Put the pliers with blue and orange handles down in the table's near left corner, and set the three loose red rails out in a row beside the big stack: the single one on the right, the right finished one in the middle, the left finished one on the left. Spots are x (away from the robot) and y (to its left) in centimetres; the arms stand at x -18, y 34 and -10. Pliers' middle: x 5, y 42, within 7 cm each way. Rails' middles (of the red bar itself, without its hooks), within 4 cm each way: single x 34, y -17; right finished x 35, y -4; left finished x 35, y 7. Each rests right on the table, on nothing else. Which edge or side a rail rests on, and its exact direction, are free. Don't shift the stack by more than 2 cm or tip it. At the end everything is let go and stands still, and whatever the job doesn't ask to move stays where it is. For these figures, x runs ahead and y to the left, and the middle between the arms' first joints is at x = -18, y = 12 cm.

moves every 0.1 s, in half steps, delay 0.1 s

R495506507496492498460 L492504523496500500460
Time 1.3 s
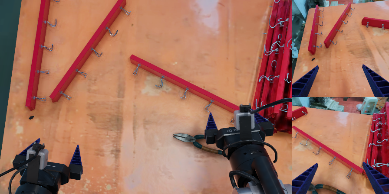C578 R559729292492559580599496513104e569685172 L445729271512558581599502484103e429668153

R489510513491482495460 L482510544494498501460
R490512519489476493460e576502551 L474508565494498501460
R488514521489474491469e576498557 L473514567490498501470
R488514519491476491481 L474510565492498503482
R486512518491478493493 L476510563492498501493
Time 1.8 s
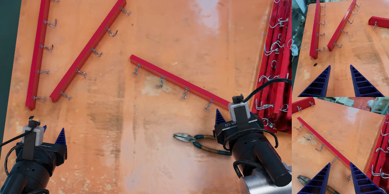C578 R557732295481566573595493530043e581685182 L440732283511563577599501485044e424678165

R486514518487476493500 L474512565492498501500e458532581
R486514520489476493500 L474510563492498501500e460526579
R488512521491476493500 L474512563492498501500
R486516518487476493500 L473512567492496501500
R488514517489478493500 L474510563492496503500
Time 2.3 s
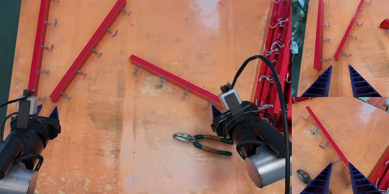C578 R553735299471574561586492550040e591684196 L434736298509569572599500487041e417685185

R488514517489476493500 L476510563492498501500
R488516517489474493500 L474514565490498501500
R490512521491478493500 L472512561490496501500
R490514517489478493500 L474512561492498501500
R486516518487476491500 L473512565492498501500
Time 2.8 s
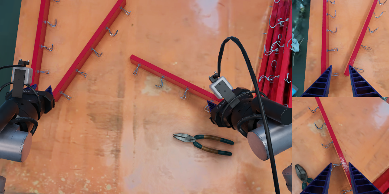C578 R550739304464581547573493568040e595681211 L428739314507575566599500489041e414688205

R490514519489478491500 L474512561490496501500
R488514517489478493500 L476510561490496501500
R491514515489478493500 L476512557492498501500
R491510515491482495500 L479510548494498501500
R493508511494486497500 L484508538494498501500
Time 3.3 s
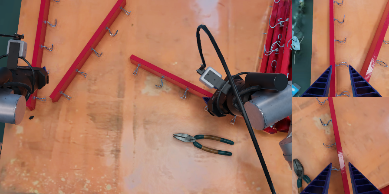C578 R547742307461586532559496581040e594679225 L423742327505579561600500491041e413686222

R493508507494488497500 L489506531
R493508507496490496500 L491506525496500500500
R495506507496492498500 L492506519
R496504502496494498500 L494502517496500500500
R496504502 L495502513
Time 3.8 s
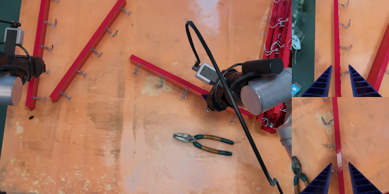C578 R546744310461589524550499586040e592677233 L419744335504582557600500492041e414683232

R494504501498494498500 L497502512
R496504502498494498500 L497504510
R494502503498496498500 L497502512498500500500
R494502501498496498500 L497502510
R496502500 L499500506
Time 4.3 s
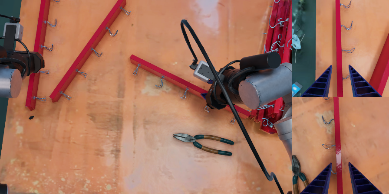C578 R545744311461590522547499588040e591676235 L418744338504583556600500493041e414681235

hold
hold
hold
hold
hold
hold
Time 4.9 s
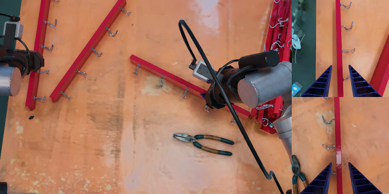C578 R545744311462590521547499588040e591676236 L418744339504583556600500493041e414681236

hold
R498520500 L498522504
R494536501 L499538508
R496540500 L500542504
R498534500 L500532504
R500528500 L500526504
R498522500 L502522502
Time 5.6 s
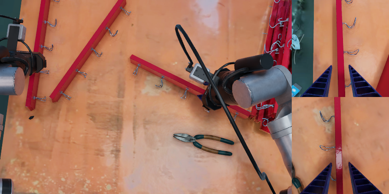C578 R544751311461590521546499589040e588677236 L417751340504583556600500493041e416681238

R500514500 L502514502
R500510502 L502510502
R500512502 L502510502
R500512502 L504512500
R500512502 L504514500
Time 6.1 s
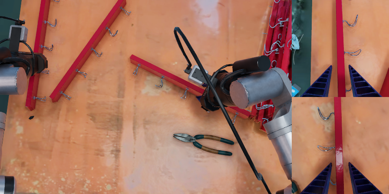C578 R543755311461590520546500589040e586678236 L417755341504583556600500493041e418681240

R498512502 L502514502
R498508502 L502510502
R500502504 L502504500
R502500504
hold
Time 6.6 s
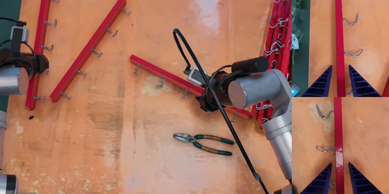C578 R543757311461590520546500589040e586679236 L417757341504583556600500493041e419681240

hold
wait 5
R500500500500500500460 L500500500500500500460
R500500500500500500460 L500500500500500500460
R500500500500500500474 L500500500500500500475
R500500500500500500486 L500500500500500500487
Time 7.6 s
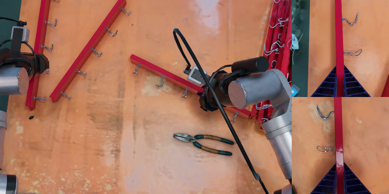C578 R543757311461590521546499589015e586679237 L418757341504583556600500493015e418681240

R500500500500500500486 L500500500500500500487
R500500500500500500486 L500500500500500500486
R490480505 L500480500
R483460508 L500460500
R476424517 L496424504
R478400518 L494402505
R484430516 L497432508
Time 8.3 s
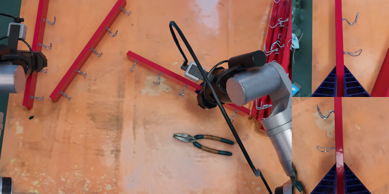C578 R540748312462590520547501588015e586677238 L418748340504584555600500492015e416680239

R493474509 L499474506
hold
hold
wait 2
R505500506498510500490 L522494498
R507500513498520500490 L542492496500502500490
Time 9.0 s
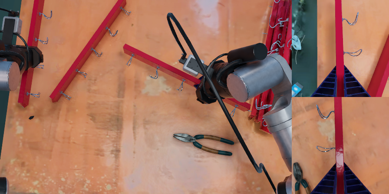C578 R539742314462590521548500588015e587676240 L418742341504583556600500493015e415680238

R510502521500526500490 L566494493500508500490
R511502525502528502490 L569494491500508500490
R508502519502522502490 L557496492500506500490
R508502519500524502490 L556498492500506500490
R510502523500528500490 L563500491500506502490
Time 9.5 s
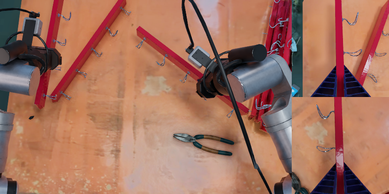C578 R542743318467590529566500575015e585677239 L433740339507583555599500488015e419682238

R510500519502522500490 L561500492
R508498519502522502490 L559498492500506500490
R510500523502528502490 L564498493500506500490
R510502519500524500490 L560498496502506500490
R512502517500524500490 L560496496502506500490
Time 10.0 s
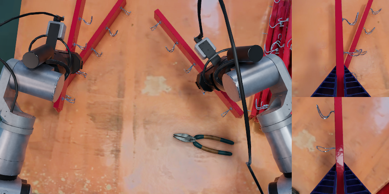C578 R545744323475590535581500558015e583678240 L448740336509583555599500484015e425685238

R516500520500528502490 L564498493500506500490
R512500517502522502490 L562498494500506500490
R514500517502522500490 L558496494500506500490
R516500516500528500490 L566498493500506502490e513498511
R515500512500524500490 L562498494502506500490e507494513
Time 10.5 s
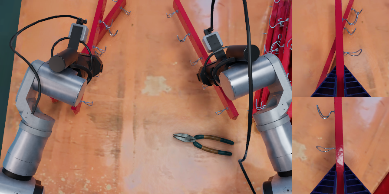C578 R550745327484590540592500538015e580679240 L463740334512583554598499480015e431686238

R515500511502522502490 L558498494502508502490
R519502510502528502490 L562498494500506502490
R517502508500524500490 L562498494500506500490
R517502506500522500490 L558500494500506500490
R523502508500526500490 L562500494500506502490e512490521
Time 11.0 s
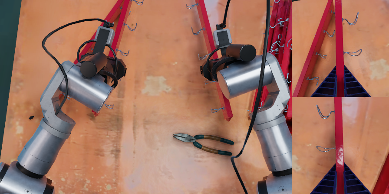C578 R555745329493590543599500516015e578680240 L478740332514583554597500475015e436686241

R519502504500522500490 L560498494502506500490e504486524
R518504502500524500490 L554498494502508502490
R521504504502528502490 L561502492500506502490
R518504502500522500490 L560498494
R518506500500524500490 L558504494500506500490e518486522
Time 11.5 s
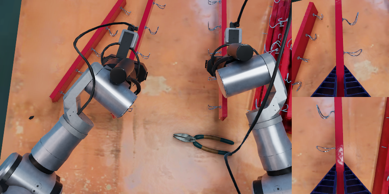C578 R560746330503590544600500494015e575681240 L494740330517583553596500470015e441684245

R520506500500528500490 L562510494500506500490e517482528
R516506500500522500490 L554506494502508502490
R516508500500524500490 L540526496500506502490
R516508502500526502490 L530542499500506502490
R516508500500522502490 L524546496e510488515
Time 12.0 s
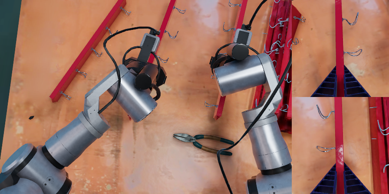C578 R566749329513590542596500471015e573682240 L507744329520583552594499466015e447681249

R508504501502512500490e507494505 L512522499e496486519
R504512502e508494503 L500518504
R506520503500502498490 L500524504
R508522501 L498528500
R502516502500502500490 L498522500e495490511
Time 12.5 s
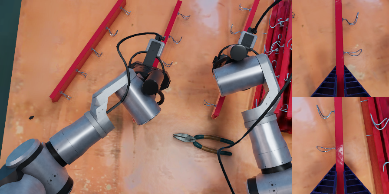C578 R569752329517590540593500462015e573682241 L509751328520583552594500465015e448680251

R502512502 L498518500e491488515
R500510502502502500490 L496512504
R500510502 L500512502
R498512500e506496503 L500512502
R498514500e509494505 L500510502
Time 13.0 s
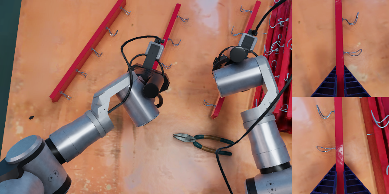C578 R569756329517590540592500461015e572682241 L509756328520583552594500465015e448679252

R500510504 L500510502e495490513
R498502504 L500506502e493490513
L496502502
hold
hold
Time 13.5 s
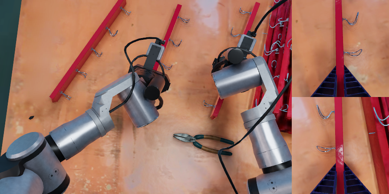C578 R569757329517590540592500461015e573681242 L509757328520583552594500465015e448677253

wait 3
R498500500500500500525 L498500502500502500526
R498498500500500500525 L498498500500502500526
R498472496500500500520 L498476496500500500521
R497444492 L499454492
R493426469502494502500 L487436487500502498500
R488422443502488502500 L470426485498504498500e435482515
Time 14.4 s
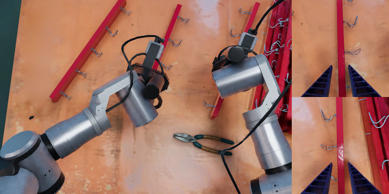C578 R568750327517590541592500462038e575681240 L508751327519583552593501464039e444677254

R487444431502486500500 L455448489498506500500e433482509
R487464435504486500500 L451472493500508502500
R489478429504486500500 L447490489496506500500
R491488455502492500500 L465492496
R491492455500492500500 L466496498498502500500
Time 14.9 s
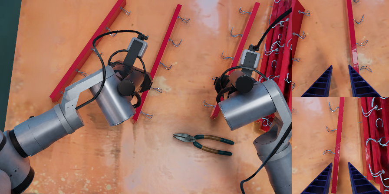C578 R565739311512589545596501472038e584685226 L496742325521585549592501460039e429674255

R490488441502488500500 L455500493498504500500
R488490425502486498500 L437502496498504502500
R491494453500492498500 L466500498
R493492454500492500500 L466500498498504500500
R494488440502488500500 L455500495496506498500
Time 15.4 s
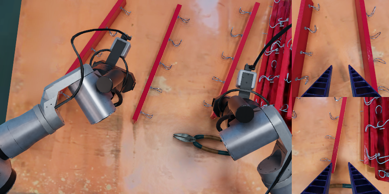C578 R563736299508588547598501481038e588685214 L485743324521586547591501458039e421672253

R492490424502486500500 L438502498496504500500
R493492454502492500500 L466500499
R503492455502492500500e530480461 L466500498500502500500
R512488442502488498500e540470442 L453500495498506500500
R514490424500486498500 L437502496496504502500
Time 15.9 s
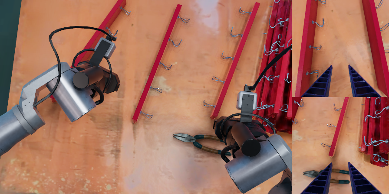C578 R562734287504587549599501489038e593683203 L476743323522587545589500455039e413669251

R507492455502492500500 L466500499e482500486
R524494461502492500500 L466502498498504500500e482500484
R540490456502488500500 L451502495
R552490442502488498500 L434502499498502500500
R533492466502494498500 L464502498
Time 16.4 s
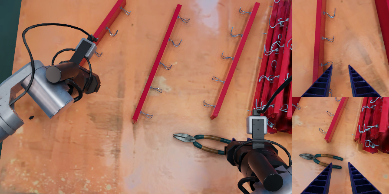C578 R568732272499586551600501501038e603672186 L461744322523588541587500451039e405666247

R539496472500494498500 L464502500498502500500
R548492475502490500500 L457500496498506500500
R559496470502490498500 L446502500
R550496475502492498500 L460502498498502502500
R542498480 L470502497
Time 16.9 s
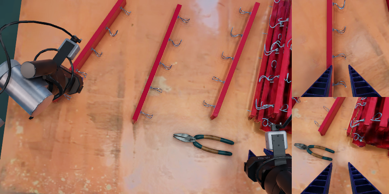C578 R577730264494585552600501510038e610656174 L451744322523589539586500448039e400663244

R535498486500496498500 L474500501
R529500491 L480500500500502500500
R525500491500498498500 L482498500
R519500492500498498500 L486498501
R517498494502498498500 L488500501
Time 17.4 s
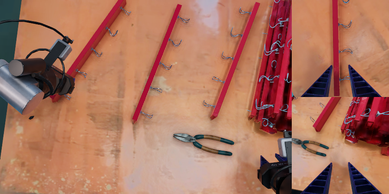C578 R584730261493585552599501513038e612646170 L445745321523590538585501447039e398661243

R516498496 L490500499498502498500
R516500494500498500500 L488500499
R516500496 L488498503
R516500496 L494496503
R510500499 L496496502
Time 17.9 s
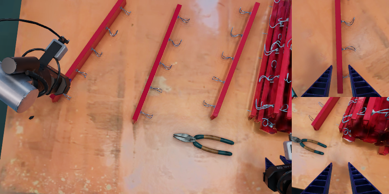C578 R586729260492585553599501514038e612643169 L443745321524590537585500447039e397660243

R506500499
hold
hold
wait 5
L502520502
L502538504
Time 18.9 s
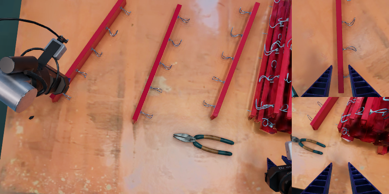C578 R587729260492585553599500514038e612642169 L442745322524590537585500447039e397661243

L502542502
L500534502
L500526502
L500522502
L500514502
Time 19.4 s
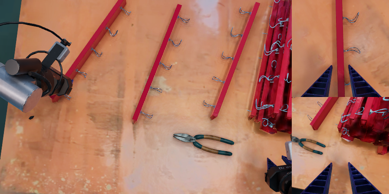C578 R587729260492585553599500514038e612642169 L442753322524590537585499447039e400664243

L502510500
L504510502
L504514502
L502514502
L500512502
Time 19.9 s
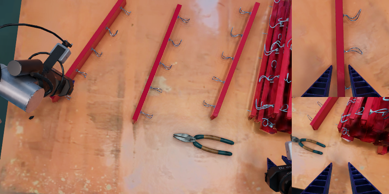C578 R587729260492585553599500514038e612642169 L443756323524590537585499447039e402666244

L502508502
L502504502
L502500502
hold
hold
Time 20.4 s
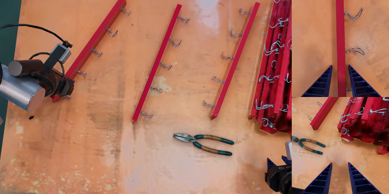C578 R587729260492585553599500514038e612642169 L443757323524590537585500447039e403666244

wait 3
L502500498500502502461
L502500500500502502461
L502500500500500500475
L500500500500500500487
L498500500500500500486
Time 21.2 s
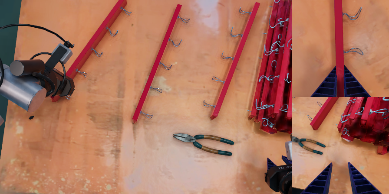C578 R587729260492585553599500514038e612642169 L443757323524590537584500446015e402666244

L498500500500500500486
L500480500
L500460500
L500426504
L502402504
L505430508
L507474505
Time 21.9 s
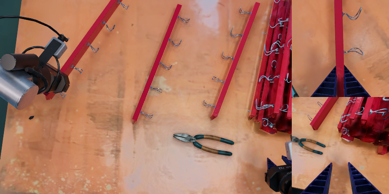C578 R587729260492585553599500514038e612642169 L442744323523590537584500446015e398660244

hold
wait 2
L530496495500498500490
L557494490500496500490
L579492488502498498490
L575492490502498500490
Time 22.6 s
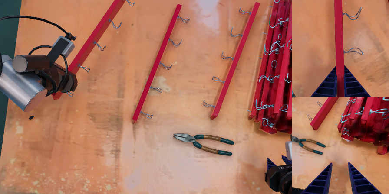C578 R587729260492585553599500514038e612642169 L448742322522590537586500448015e398660245

L575494488500498500490
L552494495
L550496495502498500490
L558498494
L581498486500498500490
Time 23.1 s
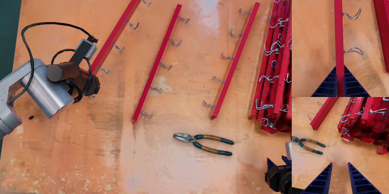C578 R587729260492585553599500514038e612642169 L465741319521590538588500452015e406665248

L552496493
L552496493502498500490
L558498494e545526507
L577498488500498498490e557528510
L550498495
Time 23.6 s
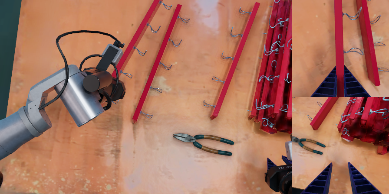C578 R587729260492585553599500514038e612642169 L481741316520590539589500454015e416670251

L544498497502496502490
L557500492
L579498486500498500490
L548498495
L546498495500496500490
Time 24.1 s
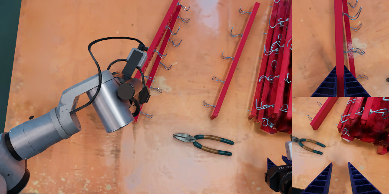C578 R587729260492585553599500514038e612642169 L496741313519590539590500457015e429674254

L556500494
L575500488502498500490
L546500495
L546500493500496502490
L556500494
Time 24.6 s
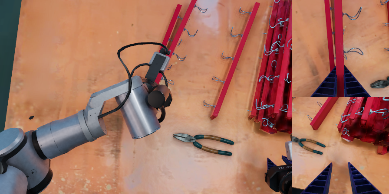C578 R587729260492585553599500514038e612642169 L510741311518590540592500460015e441675255

L577500488500498500490
L544502497
L540518496502496500490
L546532497502494502490e549488503
L555536488500496500490e555482504
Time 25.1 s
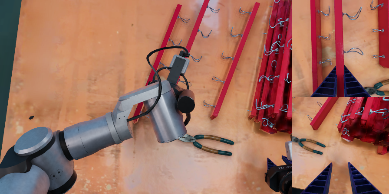C578 R587729260492585553599500514038e612642169 L524743309516590541593499464015e454675256

L528520501
L506528501
L500532504
L498534502e509492505
L498528502e507488509
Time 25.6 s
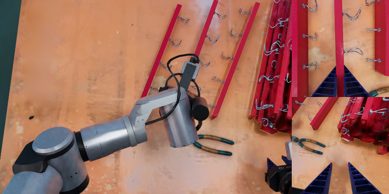C578 R587729260492585553599500514038e612642169 L530751307516590541594499465015e461673255

L497518506
L496514504
L500512500
L500508500
Le505492506
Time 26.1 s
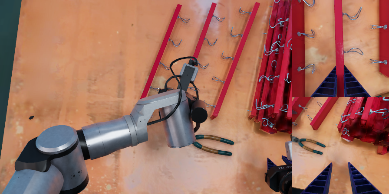C578 R587729260492585553599500514038e612642169 L529755308516590541594499465015e462672256

Le505492506
L499498506
L498498504
L498498504
hold
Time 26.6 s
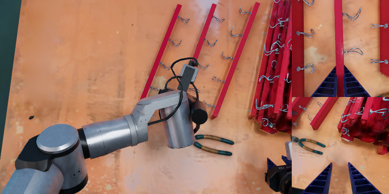C578 R587729260492585553599500514038e612642169 L529755307516590541594500465015e462671257

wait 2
L498502500
L496508498500498502490
L493512495
L493512493
L495510494e495492509
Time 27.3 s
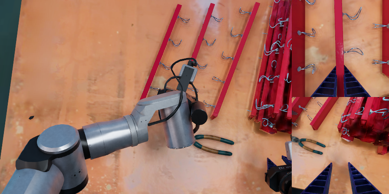C578 R587729260492585553599500514038e612642169 L529756308515590541594501466015e462671257

L498506496e497490510
hold
hold
hold
hold
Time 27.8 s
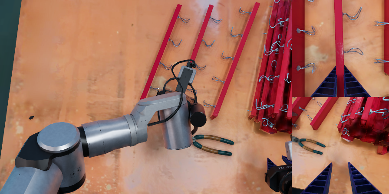C578 R587729260492585553599500514038e612642169 L528757307514590541594501466015e462670258

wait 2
L500498500500500500540
L500498500500500500540
L498470496500500500540
L495444490500500500528
L507436485500512498514
L514444476500526496506e463474528
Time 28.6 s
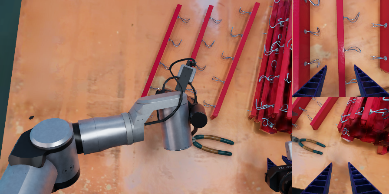C578 R587729260492585553599500514038e612642169 L528750306515590541593501465067e458669260

L515460474502534496500e462476524
L517474472504538498500
L521486466502540498500
L519490468502540498500
L519494466502538498500
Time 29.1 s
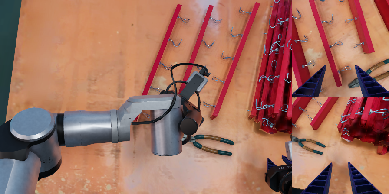C578 R587729260492585553599500514038e612642169 L532743299529589535578499437070e450665264

L521496466502538498500
L523498466502540496500
L521500468502538496500
L519502468502538498500
L519502466502538498500
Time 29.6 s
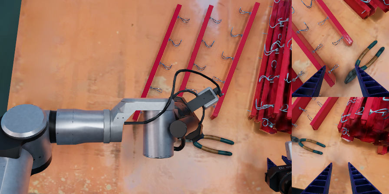C578 R587729260492585553599500514038e612642169 L537742290543587523551498414070e447663266

L519502468502538498500
L519504470502538498500
L519506472502538498500
L519508470502538498500
L517512470502538498500
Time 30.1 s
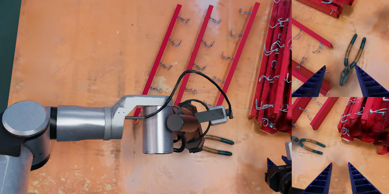C578 R587729260492585553599500514038e612642169 L543743281550586507517499401070e448660267

L517516472502538498500
L516522476502536500500
L512522483502532500500
L507516491500520500500
L502518498500508500500
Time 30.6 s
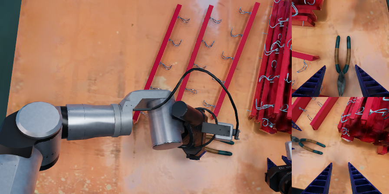C578 R587729260492585553599500514038e612642169 L547747274552585492485500401070e453661266

L502520498500506500500
L500520496
L500516498500502500500
L500514496
L500514496500502500500
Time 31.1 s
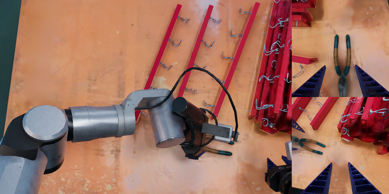C578 R587729260492585553599500514038e612642169 L547751274551585490480500402070e455662265

L500514496500504500500
L500514496
L500510498
L500504498
hold
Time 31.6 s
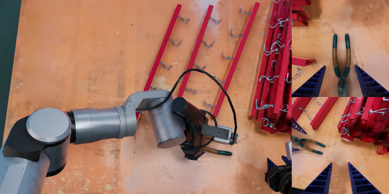C578 R587729260492585553599500514038e612642169 L547753274551585489478501402070e456664264

hold
L504512496
L505520493498502498500
L503522492
L502518498
L506512495
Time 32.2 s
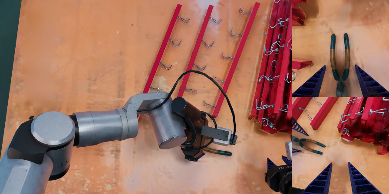C578 R587729260492585553599500514038e612642169 L548756272552585488477500403070e458666263

L504512496
L504512498
L502514498
L502512498
L500508498
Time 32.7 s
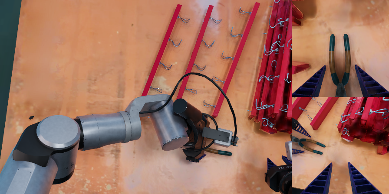C578 R587729260492585553599500514038e612642169 L549759272552585488478500403070e460667261

hold
hold
hold
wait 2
L500500500498500500460
L500500500500500500460
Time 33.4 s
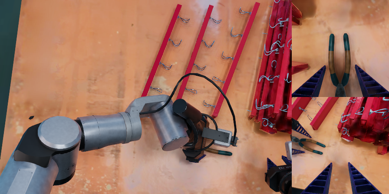C578 R587729260492585553599500514038e612642169 L549760272552585488477500403063e460667261

L500498502500500500460
L500498500500500500460
L500500500500500500460
L500500502500500500460
L500480502
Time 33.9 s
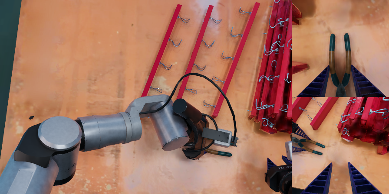C578 R587729260492585553599500514038e612642169 L549760272552585488478499403050e460667261

L500460502
L504438502
L506428499
L506454501
L504482500
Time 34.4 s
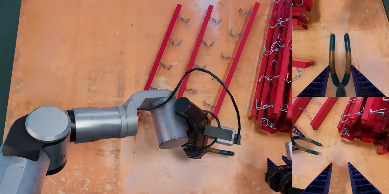C578 R587729260492585553599500514038e612642169 L549749272551585488478499402050e456662265

hold
hold
hold
hold
L472500501500494500490
L444500500500490500490
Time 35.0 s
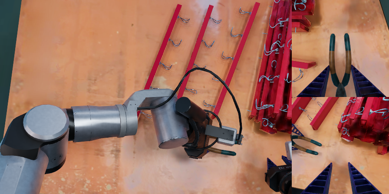C578 R587729260492585553599500514038e612642169 L548748272552585488479499402050e454662266

L429504495500488500490
L433500489500488498490
L431500489500488498490
L455500491498492500490
L457500490498492500490
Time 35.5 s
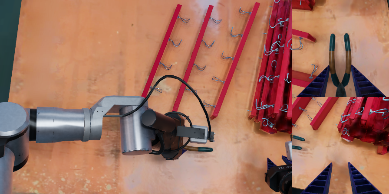C578 R587729260492585553599500514038e612642169 L531748272552585495490500400050e436661266

L443498494500488498490
L425502498500486500490e423508474
L457500492498492498490e452510479
L459498494498492498490
L443496498500488498490
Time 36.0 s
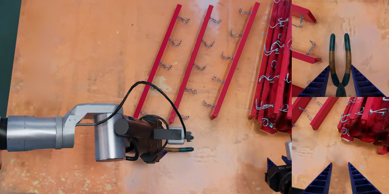C578 R587729260492585553599500514038e612642169 L517749271553585499499499400050e422661262

L427502497500486500490
L459498494500492498490
L459498496500490498490
L443496498500488498490
L425502498500486500490
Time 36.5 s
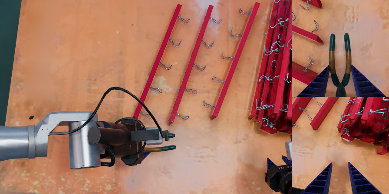C578 R587729260492585553599500514038e612642169 L503749271553585505510500400050e410659256

L457498496500490498490
L457498496500490498490
L445496498500488498490
L425502498498486502490
L457498496500492500490e468492467
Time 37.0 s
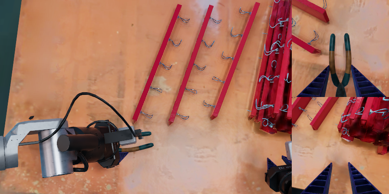C578 R587729260492585553599500514038e612642169 L487749271552585510520499402050e398655248

L458498500500490498490e468492463
L443498498500488498490
L424502500500486500490
L455500497500492500490
L454500499500490500490
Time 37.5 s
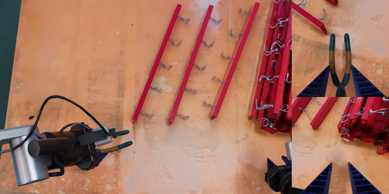C578 R587729260492585553599500514038e612642169 L472749270550585515530499405050e389650239

L444498500500488498490
L424502500500484500490
L453502497500490500490
L451502497500490500490
L442498502502488500490
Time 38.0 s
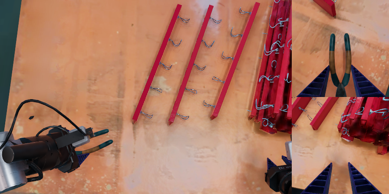C578 R587729260492585553599500514038e612642169 L459749270549585520539499408050e383643233

L421504498500486502490
L452502499500490500490
L449506497498490500490
L441508498500488500490
L428512501500486502490
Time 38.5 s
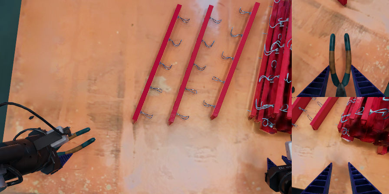C578 R587729260492585553599500514038e612642169 L445750270547585525548499412050e380637228

L451510497500490500490
L468520499
L480526500500498500490
L484528500
L488520501500498500490
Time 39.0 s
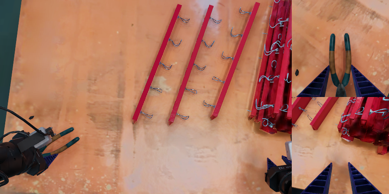C578 R587729260492585553599500514038e612642169 L435754269545585528553499415050e380636227

L490518501
L492514503
L496510502
L498508502e499510492
L500510500e499514492
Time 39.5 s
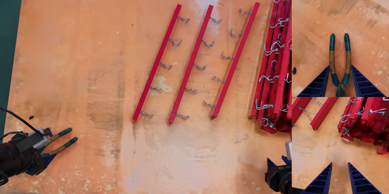C578 R587729260492585553599500514038e612642169 L433758269545585528554499416050e380638228

L498512500
L498512500
L500506502
hold
hold
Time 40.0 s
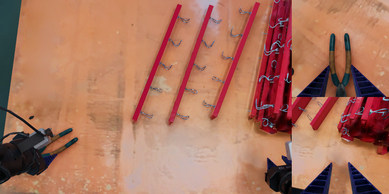C578 R587729260492585553599500514038e612642169 L433760269545585528554499416050e381640228

hold
L500502500500498500525
L500500500500498500525
L496474498500498500521
L494448497
L489414495
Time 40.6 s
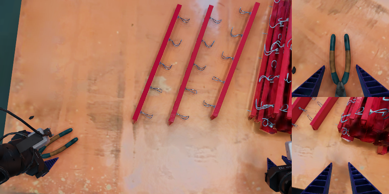C578 R587729260492585553599500514038e612642169 L432756269544585528555499416074e380637226

L491392493
L495432494
L504480496
hold
hold
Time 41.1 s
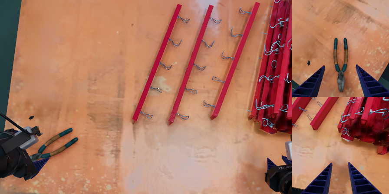C578 R587729260492585553599500514038e612642169 L430741268544585528555499416074e378623224

hold
hold
hold
hold
hold
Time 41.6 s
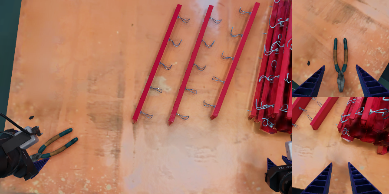C578 R587729260492585553599500514038e612642169 L430741268544585528555499416074e378623224

hold
hold
hold
hold
hold
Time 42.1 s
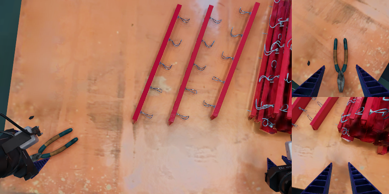C578 R587729260492585553599500514038e612642169 L430741268544585528555499416074e378623224

hold
hold
hold
hold
hold
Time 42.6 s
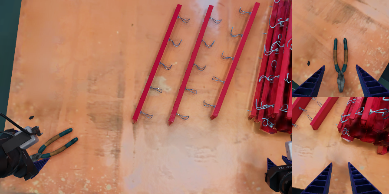C578 R587729260492585553599500514038e612642169 L430741268544585528555499416074e378623224

done
